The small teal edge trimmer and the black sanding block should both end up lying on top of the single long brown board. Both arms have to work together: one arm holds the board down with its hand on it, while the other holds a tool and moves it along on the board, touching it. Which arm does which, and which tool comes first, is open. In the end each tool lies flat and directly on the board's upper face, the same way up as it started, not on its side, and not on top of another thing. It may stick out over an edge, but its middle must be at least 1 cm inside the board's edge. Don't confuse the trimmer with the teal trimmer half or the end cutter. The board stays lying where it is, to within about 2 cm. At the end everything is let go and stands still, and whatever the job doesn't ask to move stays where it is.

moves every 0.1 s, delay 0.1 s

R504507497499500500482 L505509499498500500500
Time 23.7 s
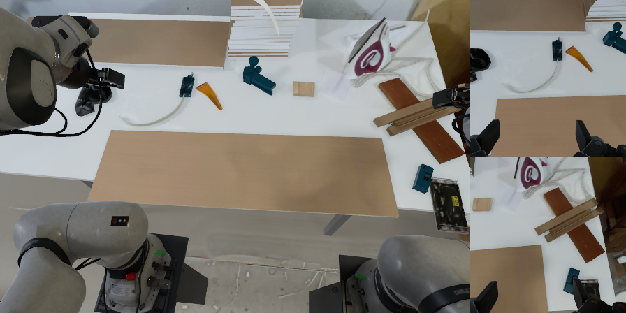C562 R616636353508589546599499486088e582586206 L412634376507588547599499488089e416587226

R508514494497500500482 L509518498497500500500
R514523490495500501485 L515527497496499501500
R516525490495500501495 L517529498496499501500
R512519492496500501500 L513522498496500500500
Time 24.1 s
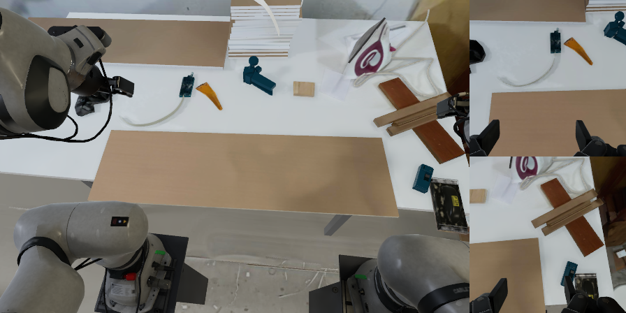C562 R619643349507591541599499486070e582585206 L416643375506590542599499488089e416585227

R511518493497500500500 L512522499496500500500
R513521491496500500500 L514525498496499500500
R517527489495500501500 L519532497495499501500
R516525490495499501500 L518531498496499500500
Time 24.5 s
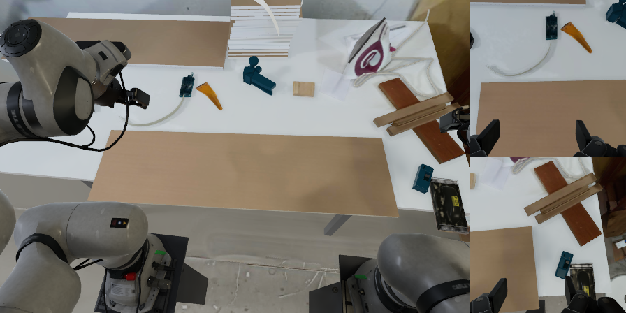C562 R624652345506593535599499486071e581583209 L422654373505593536599499489089e416582230

R516525490495499501500 L517530498495499500500
R516525490495500500500 L517530498495500500500
R516525490495500500500 L517530498495500501500
R515525490495500500500 L517529498496499501500
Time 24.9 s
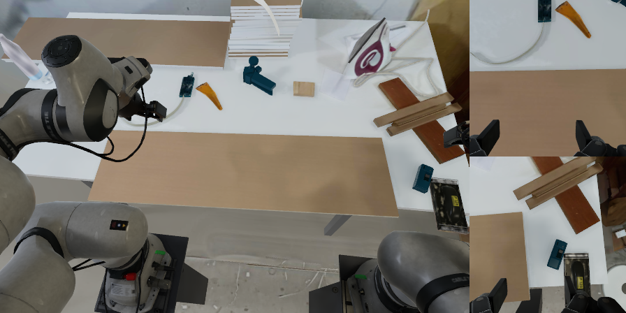C562 R631663341505596528599499486071e581579213 L428667372504596528599499489089e415576237

R516525490496500501500 L517530497495499501500
R516526490496500501500 L517531497495499500500
R515526489495500501500 L517531498495499500500
R515525490495500500500 L517530498496499500500
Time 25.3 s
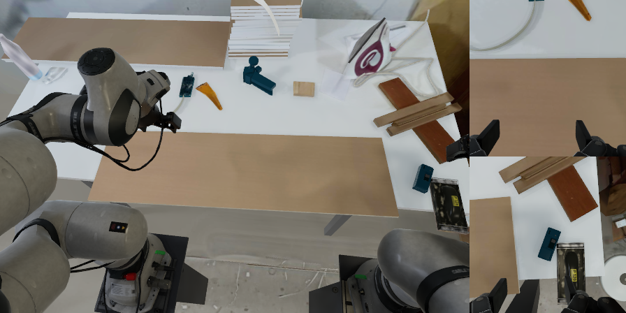C562 R636673336503598521599500486071e583573220 L435680370503598521600499491089e416569248

R515525491495500500500e513486521 L516531498495499500500
R514527491495500501500e515486522 L515531498495500500500
R513527491495499501500 L515531499495500501500
R513526493495499501500 L515531499496499501500
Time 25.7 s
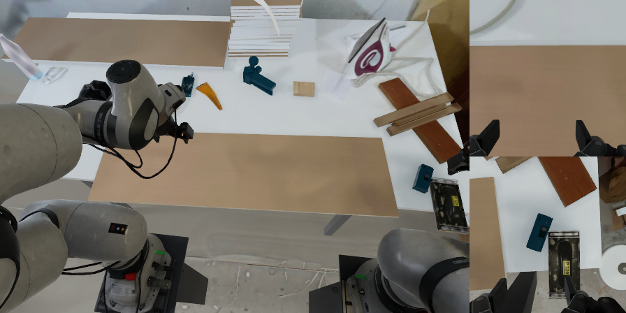C562 R642684332502599513599500486071e587567229 L441693368502599513600499491089e418562264

R513527492495500501500 L514532498495499500500
R513527493495500500500 L511532499495499500500
R512528494496500500500 L511532500495499501500
R510528494496500501500 L511533500495500501500
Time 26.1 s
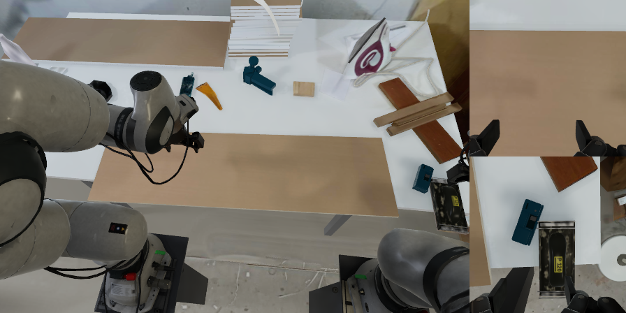C562 R647696328501600505599500486071e593562243 L446707367501600505600499492089e422559284

R510526494496500501500 L509531500496500501500
R506516498497500500500 L505519502
R504513500 L504514502
R503513498 L504513500500499500500
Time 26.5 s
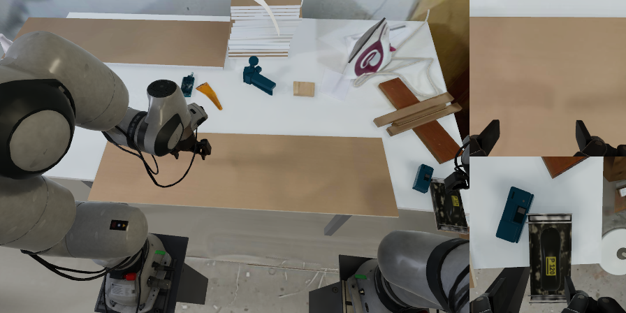C562 R650705326501600500599499486071e598560255 L450717366500600500600500492089e424560302

R504515497 L503517499
R503512499 L503514501
R502508500 L502509502
R502507499 L502508501
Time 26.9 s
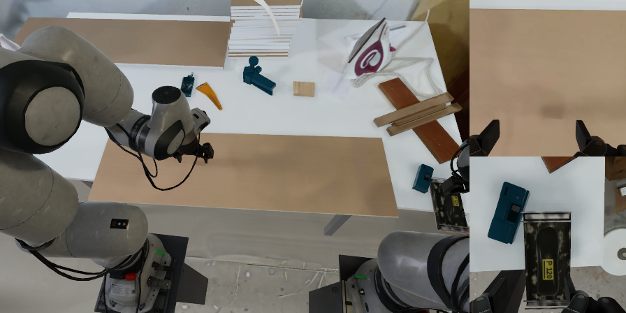C562 R651710325501600500599499486071e601559261 L451723366500600500600500493089e424562309

R502507499 L502508501
R502507499 L502508501
R502507500 L502507501
R502506500 L502506501
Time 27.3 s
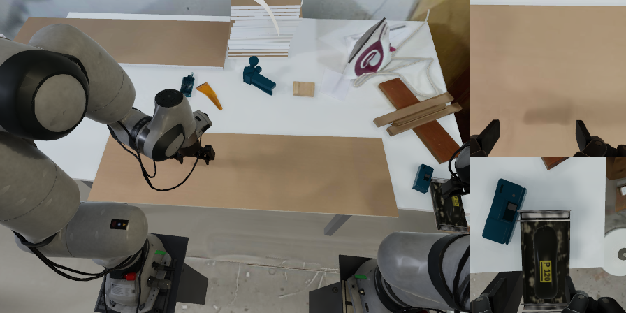C562 R652712324501600500599500486071e602559265 L452726366500600500600500493089e424563314

R501504500 L502504501
hold
hold
hold
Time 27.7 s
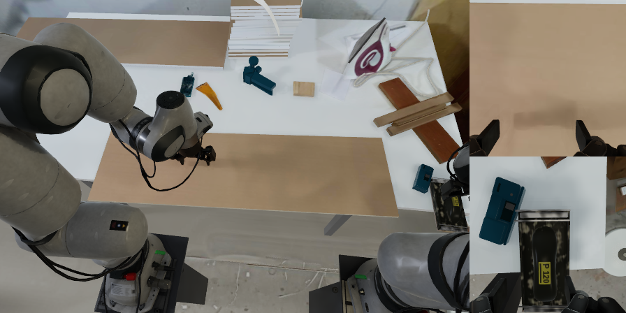C562 R652714324501600500599500486071e603560267 L452727366500600500600500493089e424564316

hold
R501503501
R502506501 L500501500
R502506501
R502505502 L500502500
R502505502
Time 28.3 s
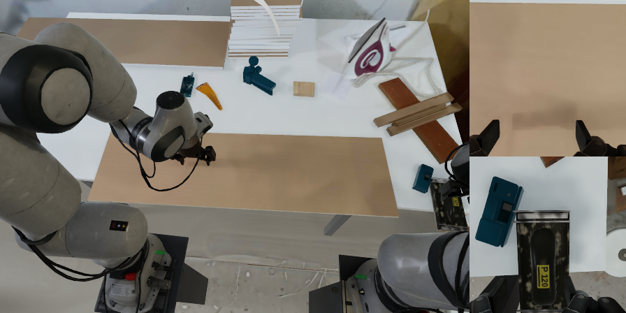C562 R653715325500600500599500486071e604560270 L452728366500600500600500493089e424564316

R503506501
R502507501 L500501500
R502506501 L500502500
R501505501
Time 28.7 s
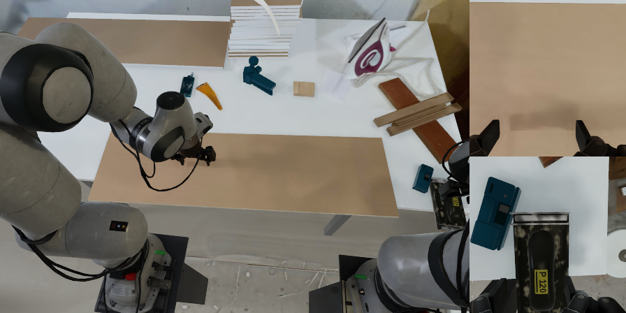C562 R653718325500600500599500486071e604560275 L452728366500600500600500493089e424564317

R502506501
R501506501 L500501500
R502506500
R501506501 L500502500
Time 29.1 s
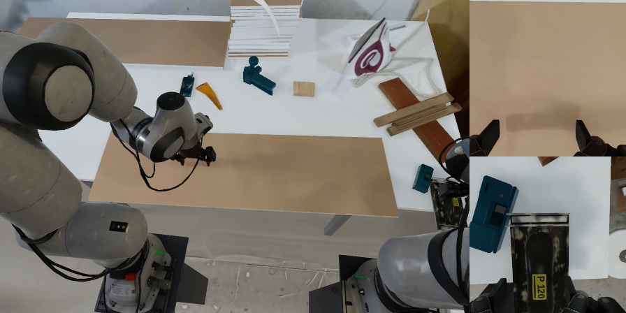C562 R654720325500600500599500486071e605561279 L452729366500600500600500493089e424565318

R500506501 L500503500
R500506501 L500503500
R500506501 L500503501
R500506500 L500503501
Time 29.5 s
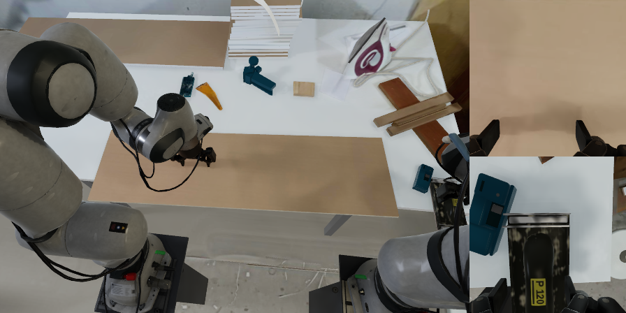C562 R654722325500600500599500486071e605562284 L452730366500600500600500493089e424565319

R500506500 L500502500
R501503500 L501503500
L501503500
L501505500
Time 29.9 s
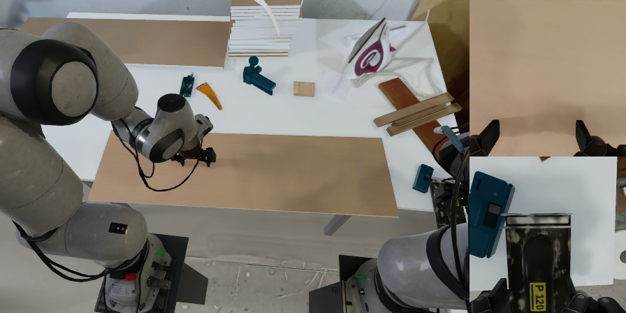C562 R654724325501600500599499486071e604563288 L452730366500600500600500493089e424566320

L500500500
hold
hold
hold
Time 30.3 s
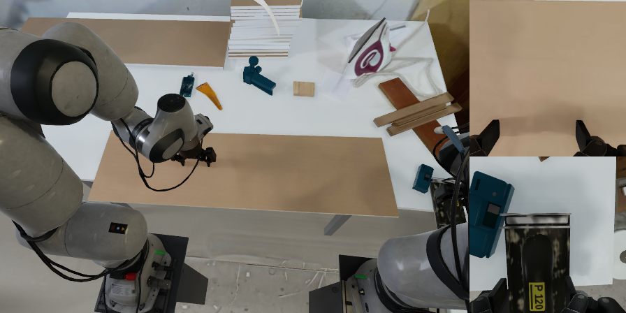C562 R654724325501600500599499486071e605563287 L452730366500600501600500493089e424566320

hold
R500500500500500500460 L500501500
R500501500500500500460
R500501500500500500460 L500502500
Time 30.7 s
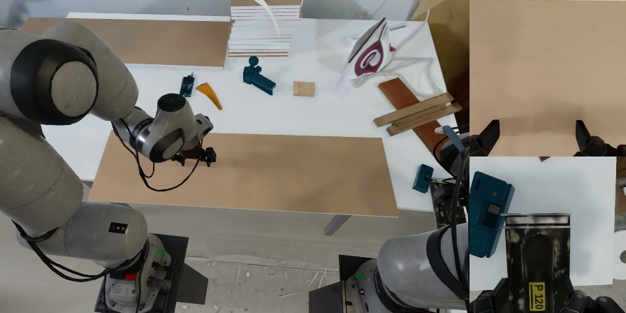C562 R654724325500600500599500486063e605563287 L452730366500600500600500493089e424566320

R501500500500500500460 L500502500
R501500500500500500460 L500502500
R500499500500500500461 L500502500
R499490500500500500463 L500502500
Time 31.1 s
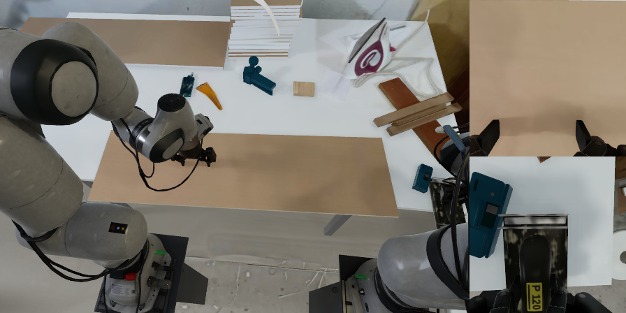C562 R654724326500600501599500486037e605562286 L452730366500600500600500493089e424566320

R499480500500500500463 L500502500
R497469500500500500463 L500502500
R496465499 L500502500
R497475500 L500502500
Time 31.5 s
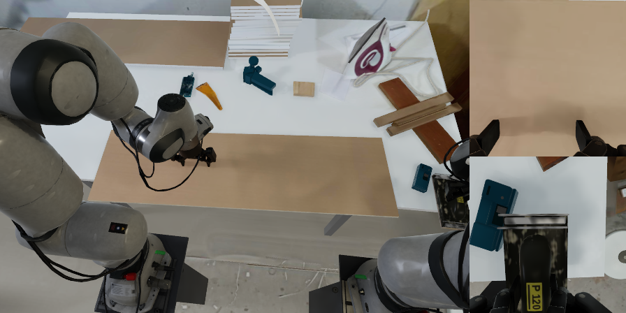C562 R654715326501600501599500487037e604560272 L452730366500600500600500493089e424566320

R486484506 L500502500
R474490511 L500502500
R471488512 L500502500
R472492510 L500502500
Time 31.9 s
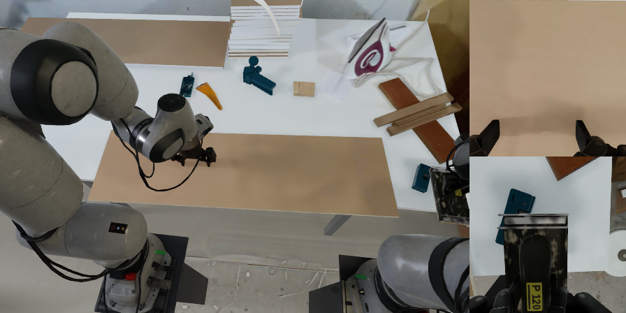C562 R647708329501600500599499487037e601560260 L452730366500600500600500493089e424566320

R471499511499499500490 L500502500
R467503514 L500502500
R468502515 L500502500
R469501513499500500490 L500502500
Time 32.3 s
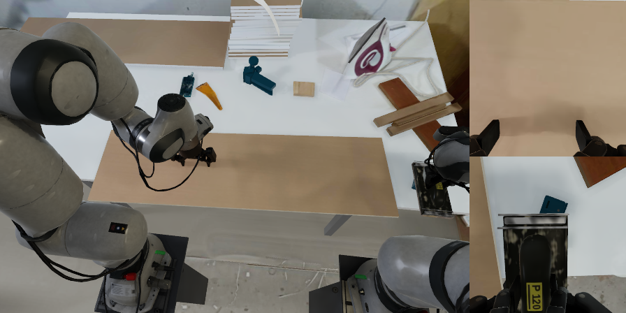C562 R634707333501600499599499488037e599560257 L452730366500600500600500493089e424566320

R468502513 L500502500
R467501514499499501490 L500502500
R468502514 L500502500
R468502513 L500502500
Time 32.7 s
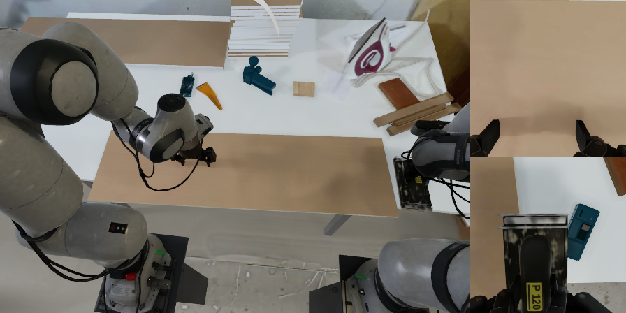C562 R621707338501600498599499490037e598559259 L452730366500600500600500493089e424566320

R468502514499499500490 L500502500
R468502514 L500502500
R468502514 L500502500
R469507514499499500490 L500502500
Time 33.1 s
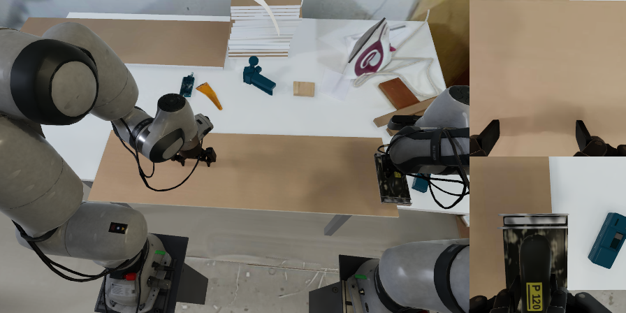C562 R608708343501600497600499491037e597559264 L452730366500600500600500493089e424566320

R469511514 L500502500
R471513514 L500502500
R483507508 L500502500
R490508505 L500502500
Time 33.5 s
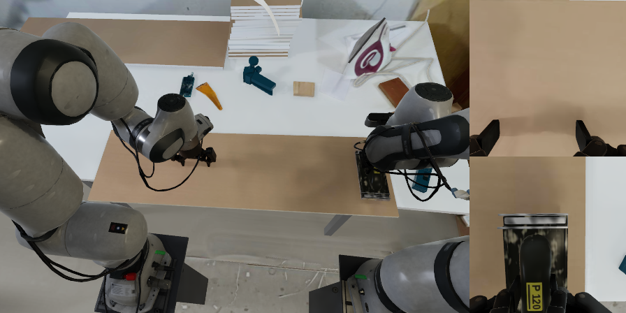C562 R596712348501600496600499492037e594559273 L452730366500600500600500493089e424566320

R490512505500500501490 L500502500
R487515506 L500502500
R489512506 L500502500
R493507504 L500502500
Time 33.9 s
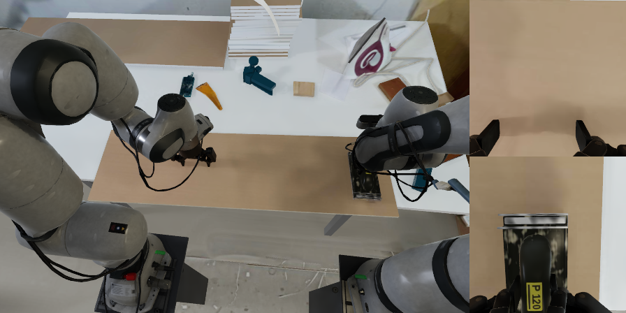C562 R592716350500600495600499492037e592560280 L452730366500600500600500493089e424566320

R494506503 L500502500
R495507503 L500502500
R495507503 L500502500
R495507503 L500502500
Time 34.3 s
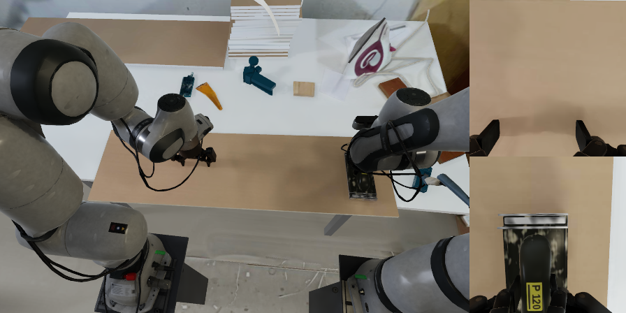C562 R590719351500600496600499492037e591560284 L452730366500600500600500493089e424566320

R495507503 L500502500
R496506503 L500502500
R498503502 L500502500
R498501502 L500502500
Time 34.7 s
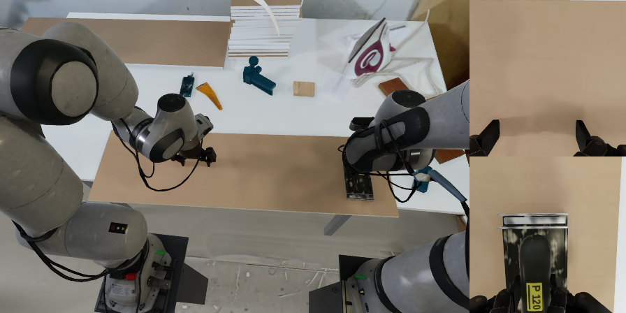C562 R589721351500600495600499492037e589561287 L452730366500600500600500493089e424566320

L500502500
L500502500
L500502500
L500502500
L500502500
L500502500
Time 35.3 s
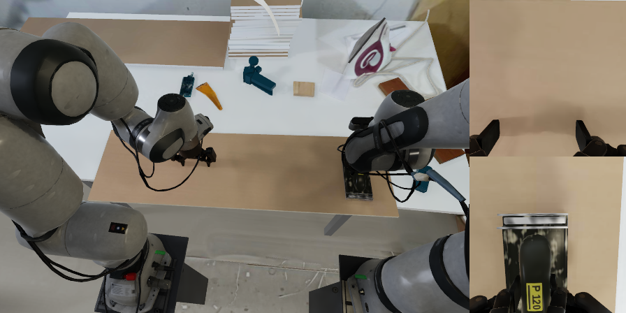C562 R589721351500600496600500492037e589561287 L452730366500600500600500493089e424566320

L500502500
L500502500
R496500500499499500490 L500502500
R492500500 L500502500
R486500500498500500490 L500502500
R483500500 L500502500
R481500501497501500490 L500502500
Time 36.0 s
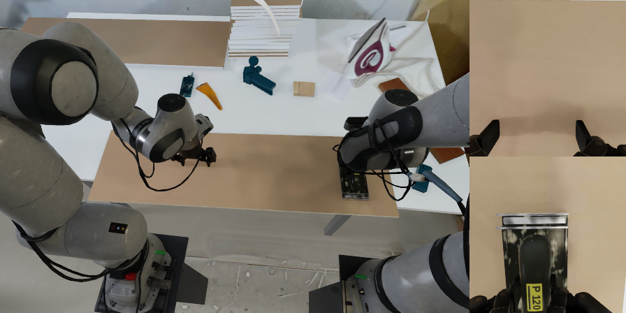C562 R585721352500600494600500493037e588561288 L452730366500600500600500493089e424566320

R482499500497501500490 L500502500
R482499500 L500502500
R482499500498500500490 L500502500
R483500500497500500490 L500502500
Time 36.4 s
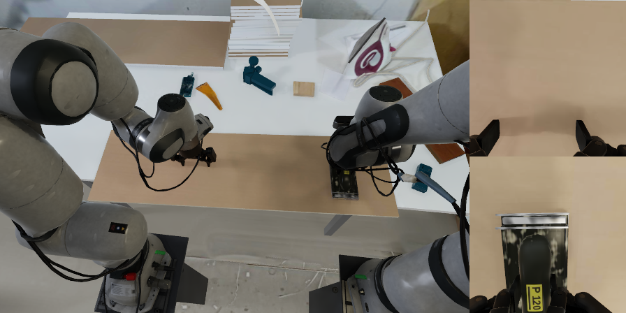C562 R577721352500600491600499493037e585562290 L452730366500600500600500493089e424566320

R483499501497501500490 L500502500
R482499501 L500502500
R482499500498500500490 L500502500
R483499500497500500490 L500502500
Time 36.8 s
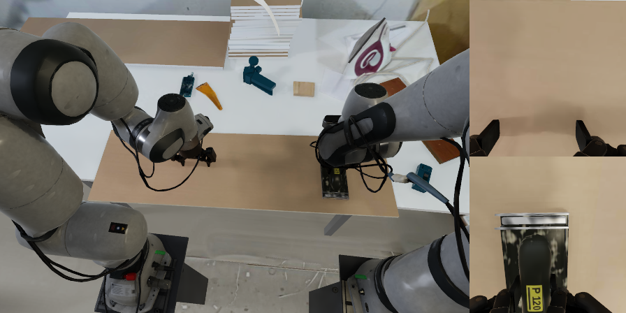C562 R569721353500599489600499493037e583563291 L452730366500600500600500493089e424566320

R483499501497501500490 L500502500
R482500501498501500490 L500502500
R482500500498500500490 L500502500
R483499500497500500490 L500502500
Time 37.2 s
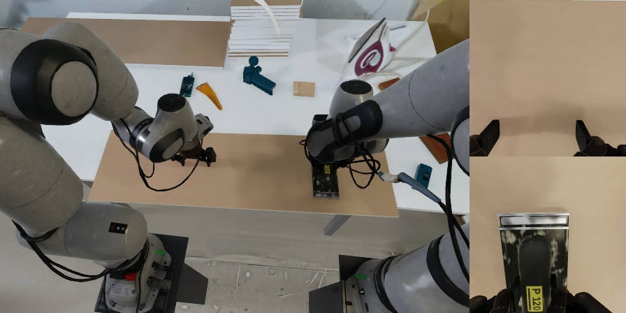C562 R562721353500599486600499493037e580563293 L452730366500600500600500493089e424566320

R482499500497501500490 L500502500
R482499501 L500502500
R483499500498500500490 L500502500
R483499500497500500490 L500502500
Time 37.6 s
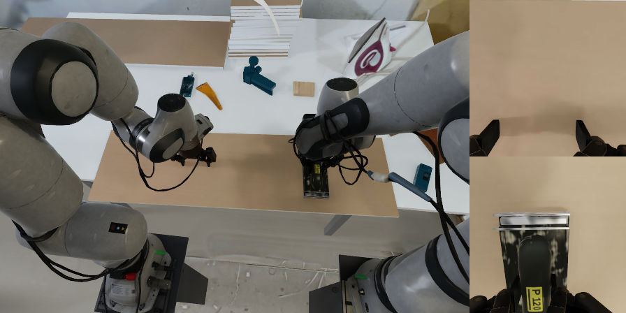C562 R554721354500598483600499493037e578564295 L452730366500600500600500493089e424566320

R483499501497501500490 L500502500
R482499501 L500502500
R483499500498500500490 L500502500
R485499500497500500490 L500502500
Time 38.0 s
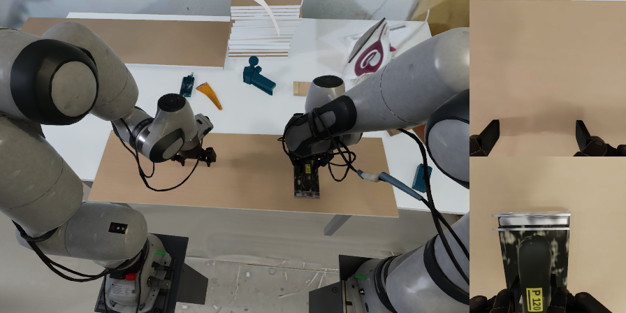C562 R546721354499598480600499494037e575566297 L452730366500600500600500493089e424566320

R488499501 L500502500
R490499501 L500502500
R494499499 L500502500
R496499500499501500490 L500502500
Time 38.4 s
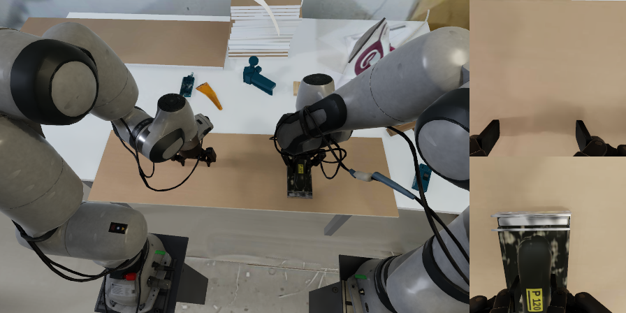C562 R541721354499597478600499494037e573567299 L452730366500600500600500493089e424566320

R496499501 L500502500
R494499501 L500502500
R493499500498500500490 L500502500
R493499499 L500502500
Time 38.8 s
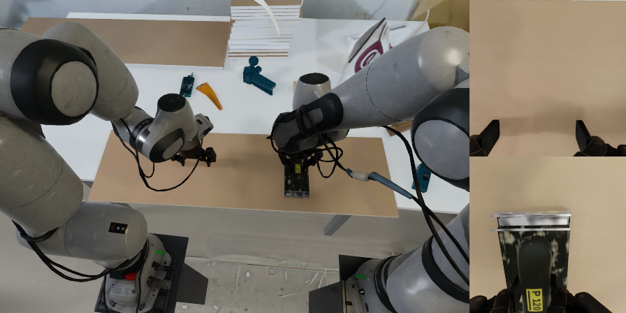C562 R539722355499597477600499494037e572567299 L452730366500600500600500493089e424566320

R496499500 L500502500
L500502500
L500502500
L500502500
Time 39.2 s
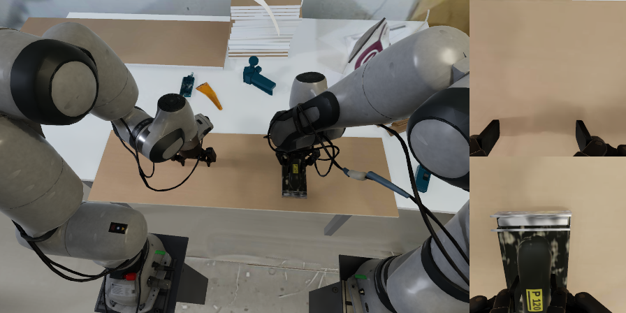C562 R537721355499597475600500494037e572568300 L452730366500600500600500493089e424566320

L500502500
L500502500
L500502500
L500502500
L500502500
L500502500
L500502500
L500502500
R500500500500500500534 L500502500
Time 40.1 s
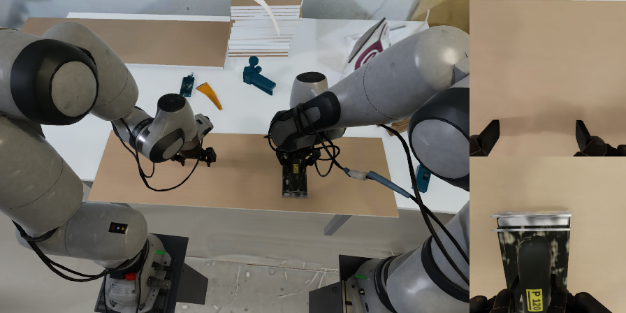C562 R538721355499597475600499493037e572568300 L452730366500600500600500493089e424566320

R500499500500500500534 L500502500
R500488500500500500534 L500502500
R500479500500500500527 L500502500
R507467499500500500518 L500502500
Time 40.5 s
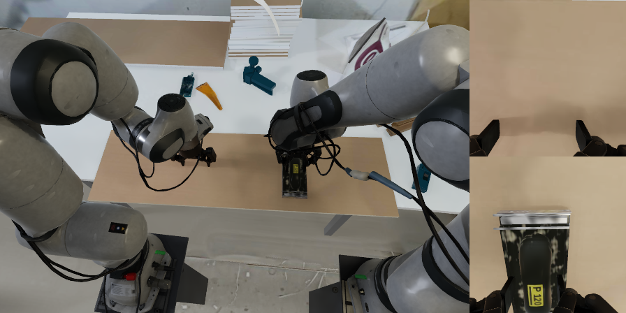C562 R537718355499597475600499493057e573566298 L452730366500600500600500493089e424566320

R514464498500500500509 L500502500
R527475497501502499500 L500502500
R533488497501503499500 L500502500
R536498497502504499500 L500502500
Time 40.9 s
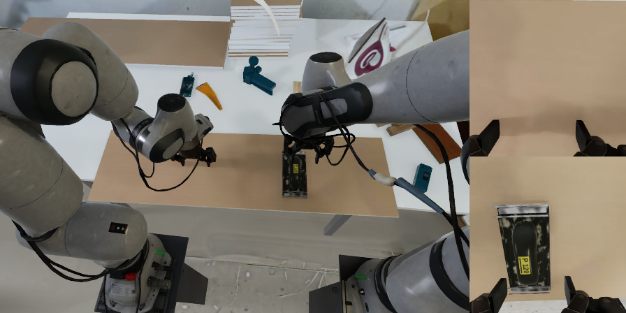C562 R545705354499597476600499491071e580562287 L452730366500600500600500493089e424566320

R534498499503504500500 L500502500
R534499497503504500500 L500502500
R535503496503504500500 L500502500
R521503499502502500500 L500502500
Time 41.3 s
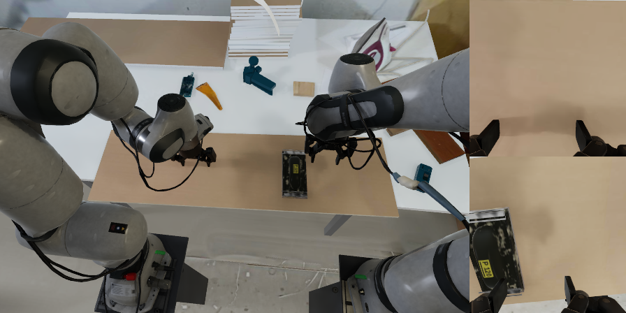C562 R560705353498598479599498484071e585560281 L452730366500600500600500493089e424566320

R521502499502503499500 L500502500
R526501499502504499500 L500502500
R538502498503505499500 L500502500
R523501498502502500500 L500502500
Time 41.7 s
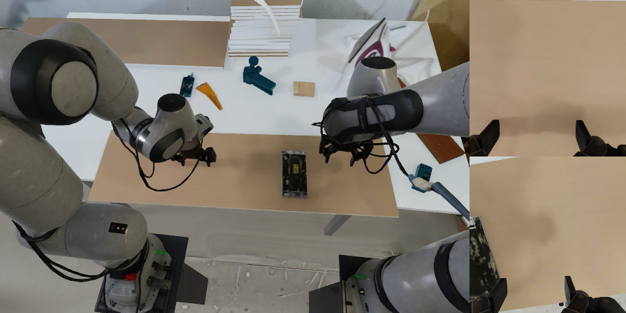C562 R571705353498598482598498479071e588559278 L452730366500600500600500493089e424566320

R520502499502502500500 L500502500
R526502499503504500500 L500502500
R539502498503505499500 L500502500
R523501497502502500500 L500502500
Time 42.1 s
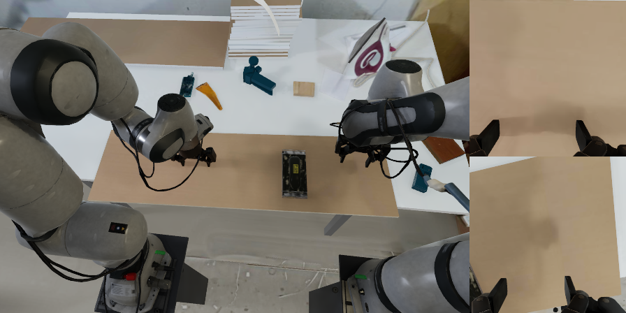C562 R583706352498599486596498473071e591559275 L452730366500600500600500493089e424566320

R519501499502502500500 L500502500
R526502499503504499500 L500502500
R538502498503505499500 L500502500
R522501498502503500500 L500502500
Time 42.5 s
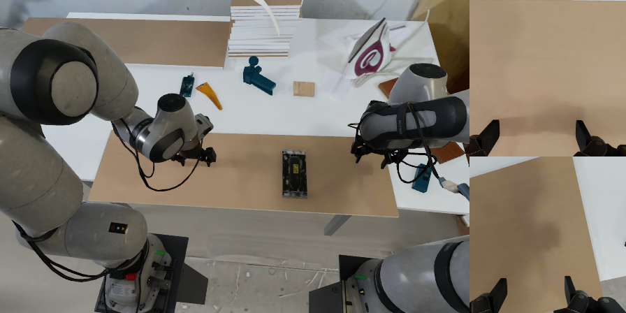C562 R594706351498599489595498468071e593559272 L452730366500600500600500493089e424566320

R520502499502503500500 L500502500
R527502499502504499500 L500502500
R539502498503505499500 L500502500
R523501499 L500502500
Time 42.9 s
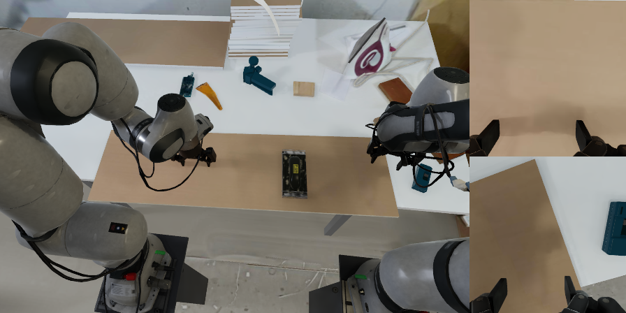C562 R606706350499600492592498462071e595559271 L452730366500600500600500493089e424566320

R519502499502502500500 L500502500
R526503499502503499500 L500502500
R539504498503505499500 L500502500
R523504499502503500500 L500502500
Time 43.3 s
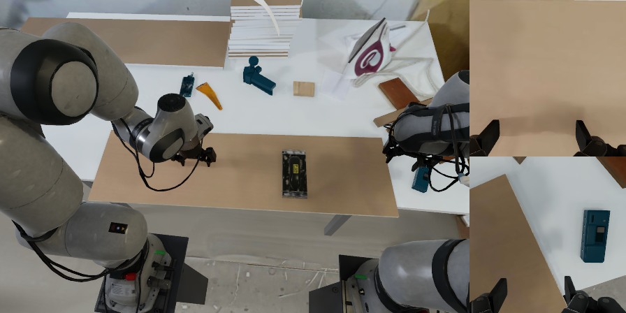C562 R617707350499600495590499457071e597559270 L452730366500600500600500493089e424566320

R520507500502502500500 L500502500
R525510500502504499500 L500502500
R535512498503504499500 L500502500
R522508500 L500502500
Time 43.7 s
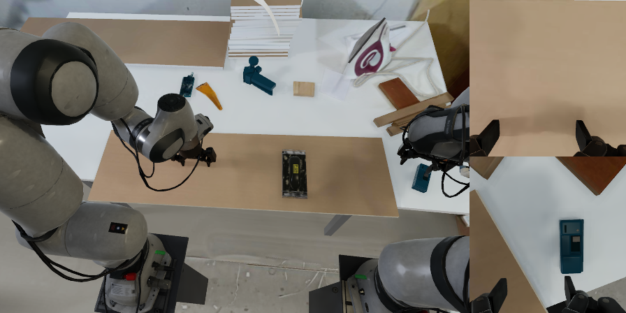C562 R628709349500600498588499452071e598559273 L452730366500600500600500493089e424566320

R514507501501501500500 L500502500
R514509501 L500502500
R517510500 L500502500
R514508501 L500502500
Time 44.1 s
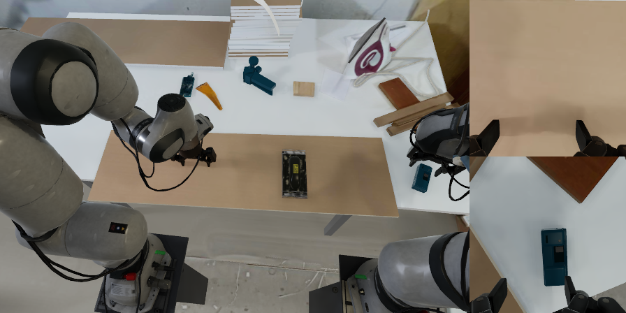C562 R635712348500600499587500450071e599560278 L452730366500600500600500493089e424566320

R510506501 L500502500
R509505500 L500502500
R508505500 L500502500
R507504500 L500502500
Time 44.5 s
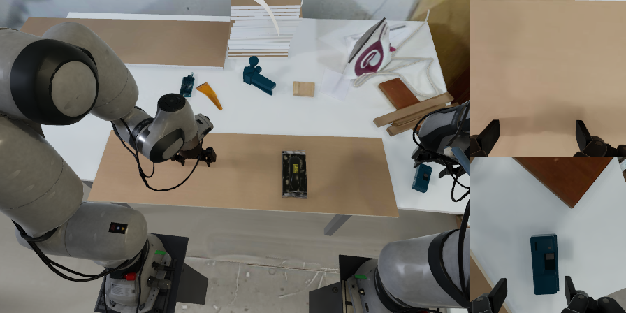C562 R639714348500600500587500450071e600561283 L452730366500600500600500493089e424566320

R508505500 L500502500
R508505500500501500500 L500502500
R506504501 L500502500
R502502501 L500502500
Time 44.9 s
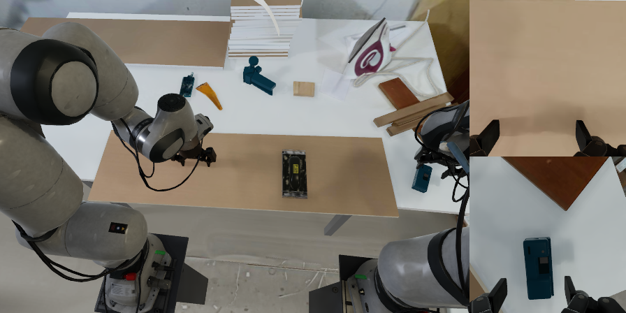C562 R642716348500600499586500450071e600561285 L452730366500600500600500493089e424566320

L500502500
L500502500
L500502500
L500502500
L500502500
L500502500
L500502500
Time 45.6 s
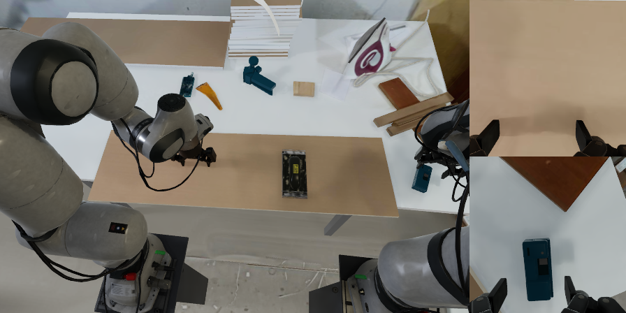C562 R642716348500600500586500450071e600562286 L452730366500600500600500493089e424566320

L500502500
L500502500
R500508500500499500500 L500502500
R500515500500498500500 L500502500
R500517500 L500502500
R500509501 L500502500
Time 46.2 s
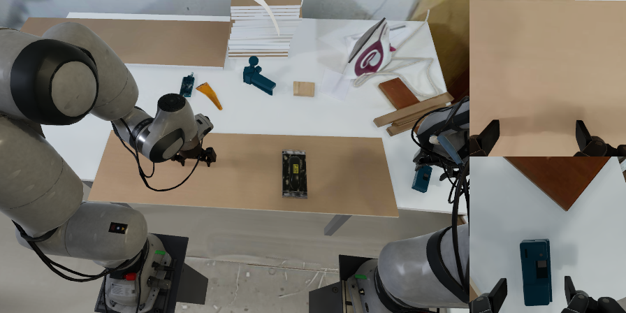C562 R642720348500600499587500451071e600563290 L452730366500600500600500493089e424566320

R500505501501499500500 L500502500
R500506500 L500502500
R499509500 L500502500
R499508500 L500502500
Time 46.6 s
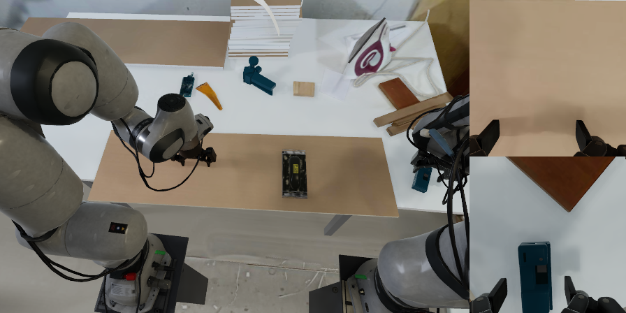C562 R642723348500600500588500452071e600564294 L452730366500600500600500493089e424566320

R500506501 L500502500
R501506500 L500502500
R500505501 L500502500
R500503501 L500502500
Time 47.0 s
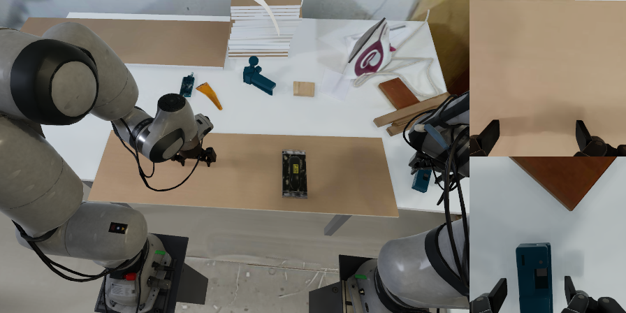C562 R642726348500600500588500452071e601565298 L452730366500600500600500493089e424566320

L500502500
L500502500
L500502500
L500502500
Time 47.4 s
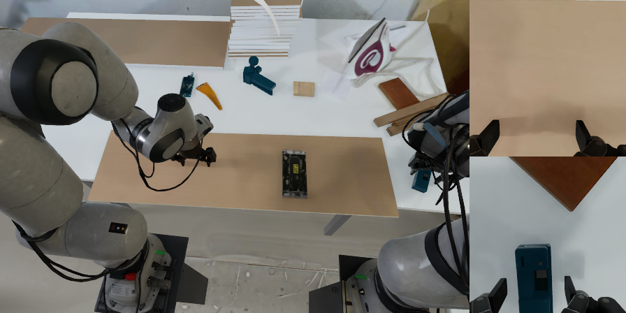C562 R642726348500600500588500452071e601566299 L452730366500600500600500493089e424566320

L500502500
L500502500
L500502500
R500500500500499500460 L500502500
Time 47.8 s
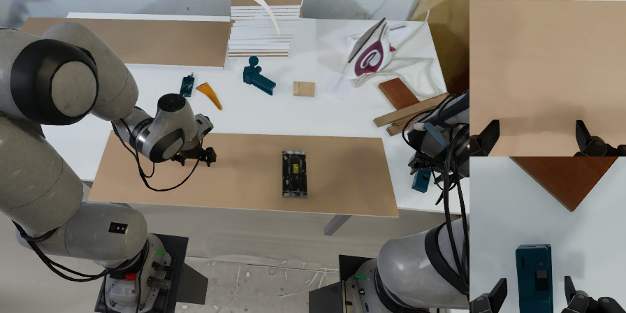C562 R642726348500600500588500452071e601566299 L452730366500600500600500493089e424566320

R500501500500499500460 L500502500
R500500500500500500460 L500502500
R500500500500500500460 L500502500
R500493500500500500460 L500502500
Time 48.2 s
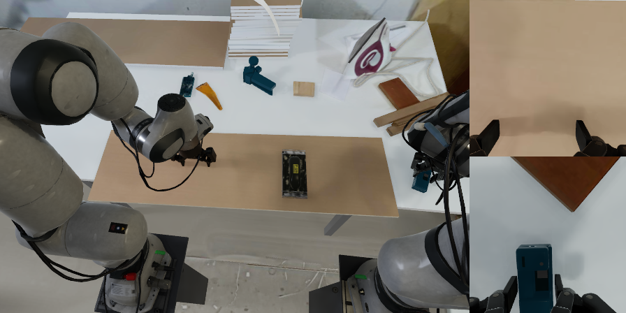C562 R642726348500600500588500453044e601566298 L452730366500600500600500493089e424566320

R500487500500500500460 L500502500
R496478499500500500460 L500502500
R492475499500500500460 L500502500
R481479499499497500490 L500502500
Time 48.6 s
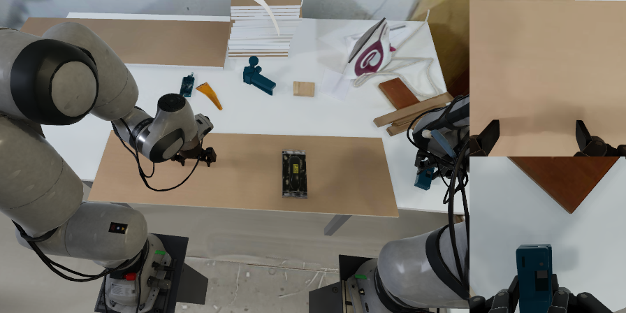C562 R641720348500600500588500453040e600563292 L452730366500600500600500493089e424566320

R473484500498494501490 L500502500
R468494501498491500490 L500502500
R468499502499490500490 L500502500
R467503501499490500490 L500502500
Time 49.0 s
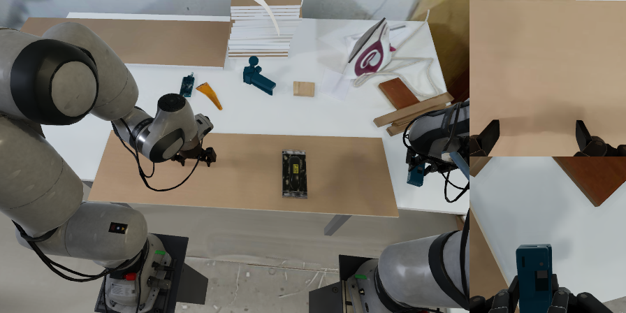C562 R630715349500600498593500463040e599560282 L452730366500600500600500493089e424566320

R466502502499490501490 L500502500
R467502502499490500490 L500502500
R467502502498490500490 L500502500
R469504502499491500490 L500502500
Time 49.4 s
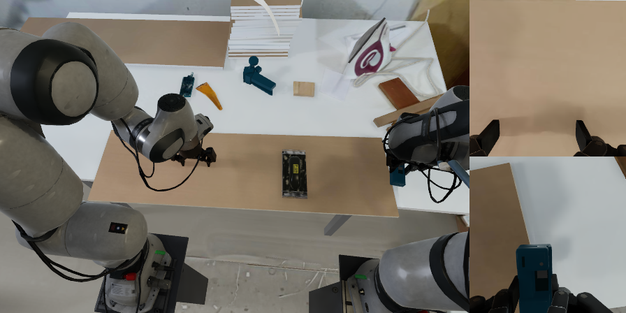C562 R616717350500600496598499478040e596560282 L452730366500600500600500493089e424566320

R474505502499493501490 L500502500
R481506501499494501490 L500502500
R486508501499495500490 L500502500
R489508502 L500502500
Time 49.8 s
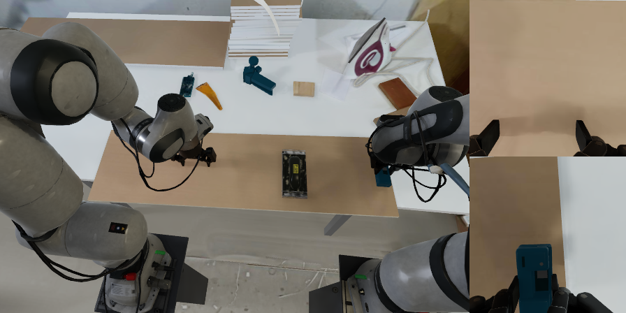C562 R606719350500600494599500489040e594560284 L452730366500600500600500493089e424566320

R491507501500498500490 L500502500
R492505501 L500502500
R494504501500498500490 L500502500
R495505501 L500502500
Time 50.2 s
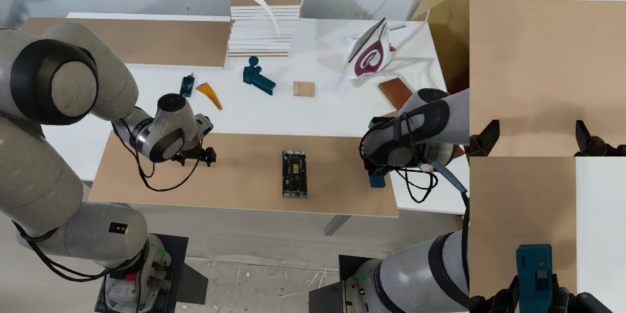C562 R603721350500600494600500492040e592561288 L452730366500600500600500493089e424566320

R496506501 L500502500
R495506501 L500502500
R495505501 L500502500
R497503501 L500502500
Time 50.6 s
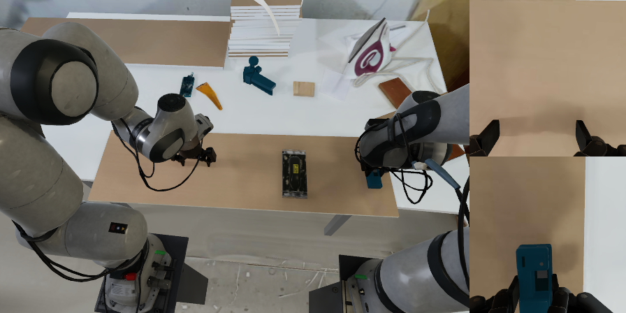C562 R601723351500600494600500493040e591562290 L452730366500600500600500493089e424566320

L500502500
L500502500
L500502500
L500502500
L500502500
L500502500
L500502500
R496501500 L500502500
R492501500498500500490 L500502500
R486501500497500500490 L500502500
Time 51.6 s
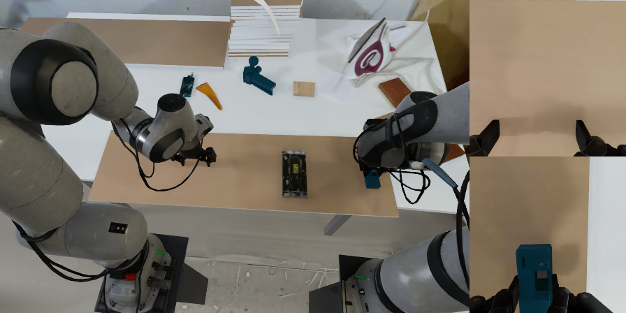C562 R600724351500600494600500493040e591562291 L452730366500600500600500493089e424566320

R483500500496501501490 L500502500
R482500500497501501490 L500502500
R482500501497500500490 L500502500
R482500501497500500490 L500502500
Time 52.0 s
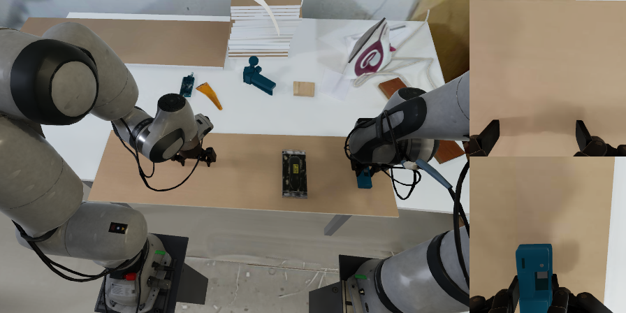C562 R593724351499599490600500493040e589563292 L452730366500600500600500493089e424566320

R482500501496500500490 L500502500
R484500500496500500490 L500502500
R483500501496500500490 L500502500
R482500500497501500490 L500502500
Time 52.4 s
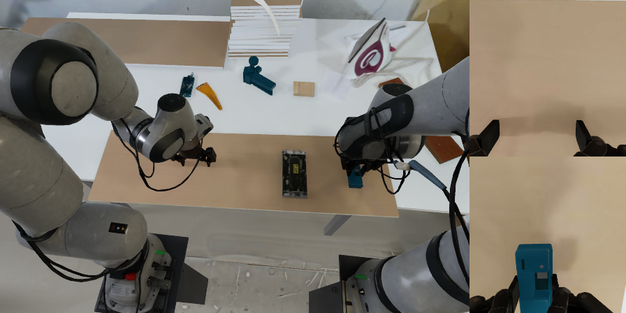C562 R586724352499599485600500493040e587563294 L452730366500600500600500493089e424566320

R483500501497501500490 L500502500
R483500500497500500490 L500502500
R483500501496500501490 L500502500
R484500501496500501490 L500502500
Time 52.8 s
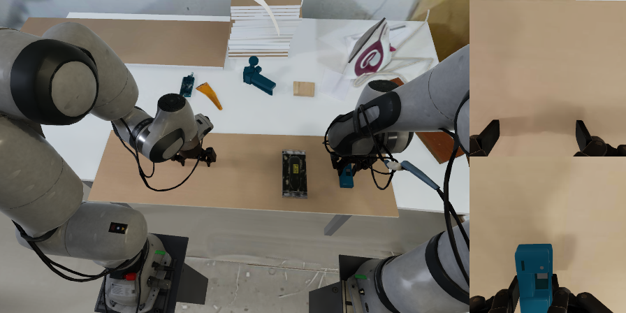C562 R579724352499598480600500493040e584564296 L452730366500600500600500493089e424566320

R487500501 L500502500
R489500500498500500490 L500502500
R493500499 L500502500
R495500499 L500502500
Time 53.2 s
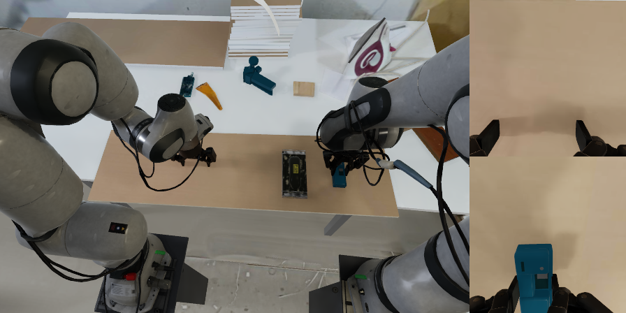C562 R574724352498597477600500493040e583565297 L452730366500600500600500493089e424566320

R495500500499501500490 L500502500
R492500500 L500502500
R491500500498500500490 L500502500
R493500500 L500502500
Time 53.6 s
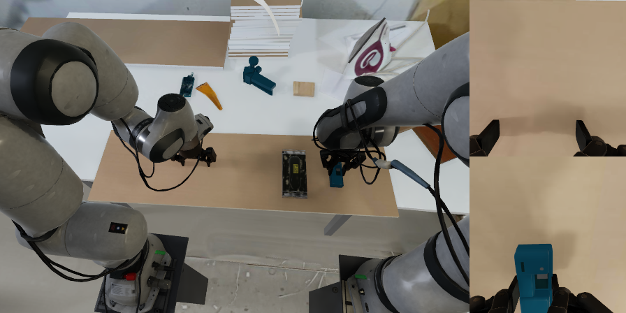C562 R571724352498597476600500493040e582565298 L452730366500600500600500493089e424566320

R496500500 L500502500
L500502500
L500502500
L500502500
L500502500
L500502500
L500502500
L500502500
R500500499500500500531 L500495500
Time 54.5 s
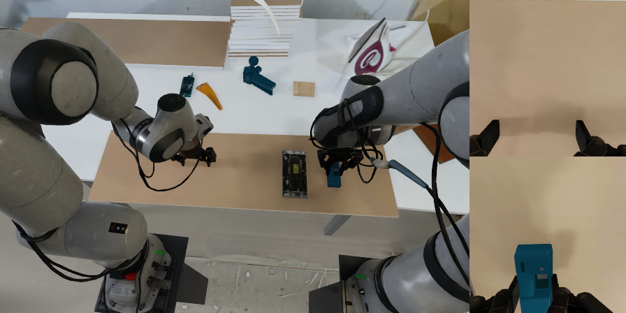C562 R570724352498597475600500493040e581565298 L452730366500600500600500493089e424565319

R501499499500500500531 L500488500
R501489499500500500531 L499475499
R501479501500500500524 L498468498
R501464501504500499515 L499463497
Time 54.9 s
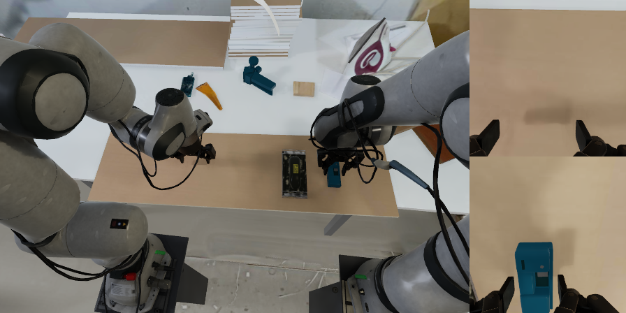C562 R570722352498597475600500493060e582564295 L452724367500600500600500493089e424563311

R502459500509500499506 L500462498
R502454498513500499500 L500461498
R503452498514500499500 L500462498
R503458500513500498500 L500469499
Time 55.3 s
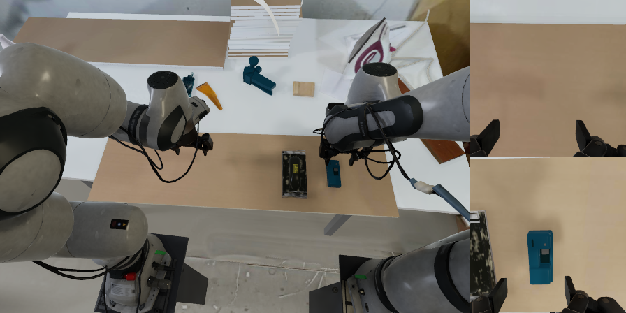C562 R569705353498599489600501493071e589559276 L452708366500600501600500493089e424559289

R503466499510500498500 L500475499
R503484499505500499500 L500488499
R503495500 L500496499
R503502501
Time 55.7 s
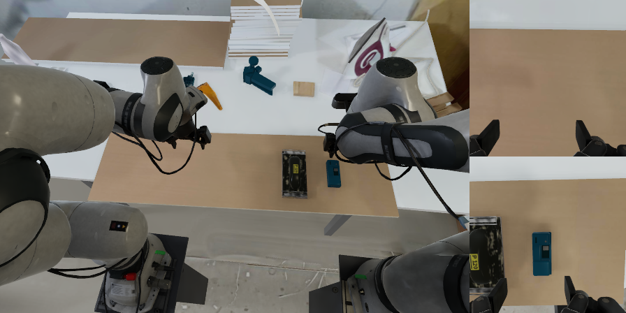C562 R569693353500600501600500493071e594559258 L452699366500600500600500493089e423559278

R502500502
R502498501
R502498501
R502498501
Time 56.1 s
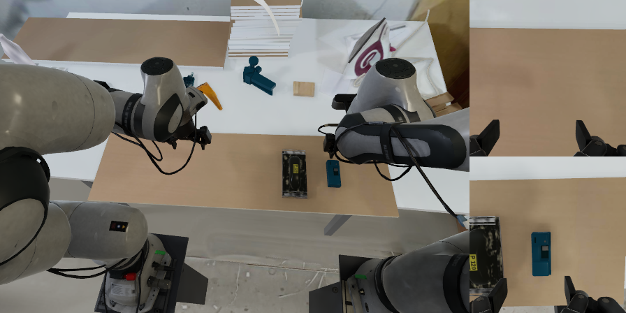C562 R570694353500600500600500493071e594559259 L452699366500600500600500493089e423559278

R502498501
R502498501
R502498501
R502499500
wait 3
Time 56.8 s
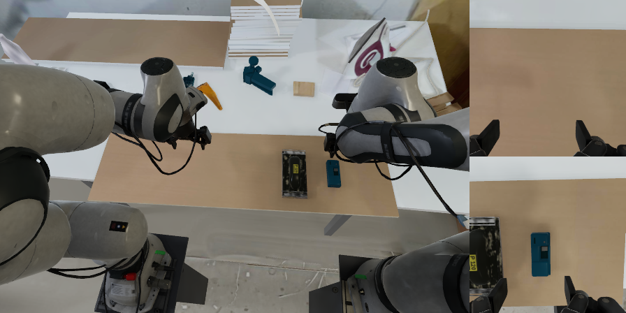C562 R570694353500600500600500493071e594559258 L452699366500600500600500493089e423559278

hold
hold
hold
hold
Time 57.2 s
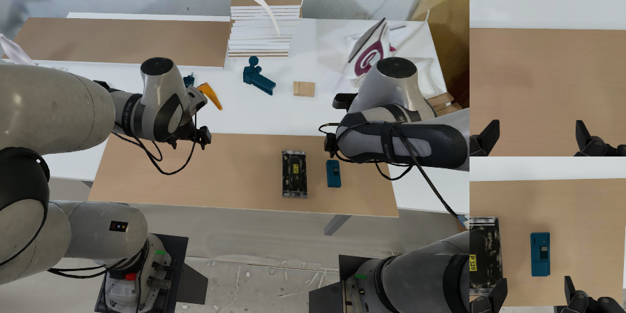C562 R570694353500600500600500493071e594559258 L452699366500600500600500493089e423559278

hold
hold
hold
hold
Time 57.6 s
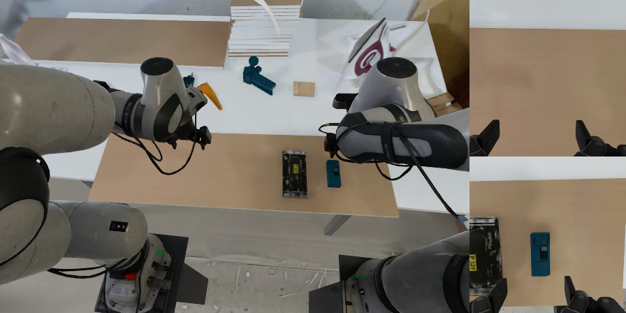C562 R570694353500600500600500493071e594559258 L452699366500600500600500493089e423559278

hold
hold
hold
hold
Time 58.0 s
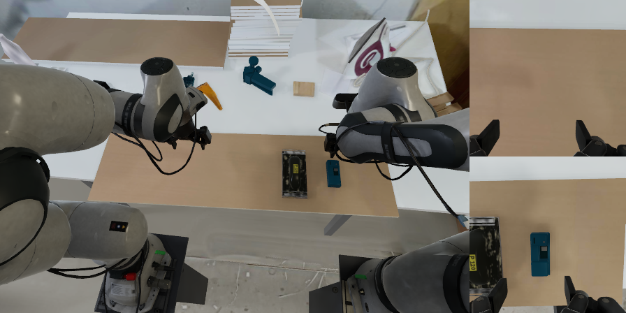C562 R570694353500600500600500493071e594559258 L452699366500600500600500493089e423559278

done
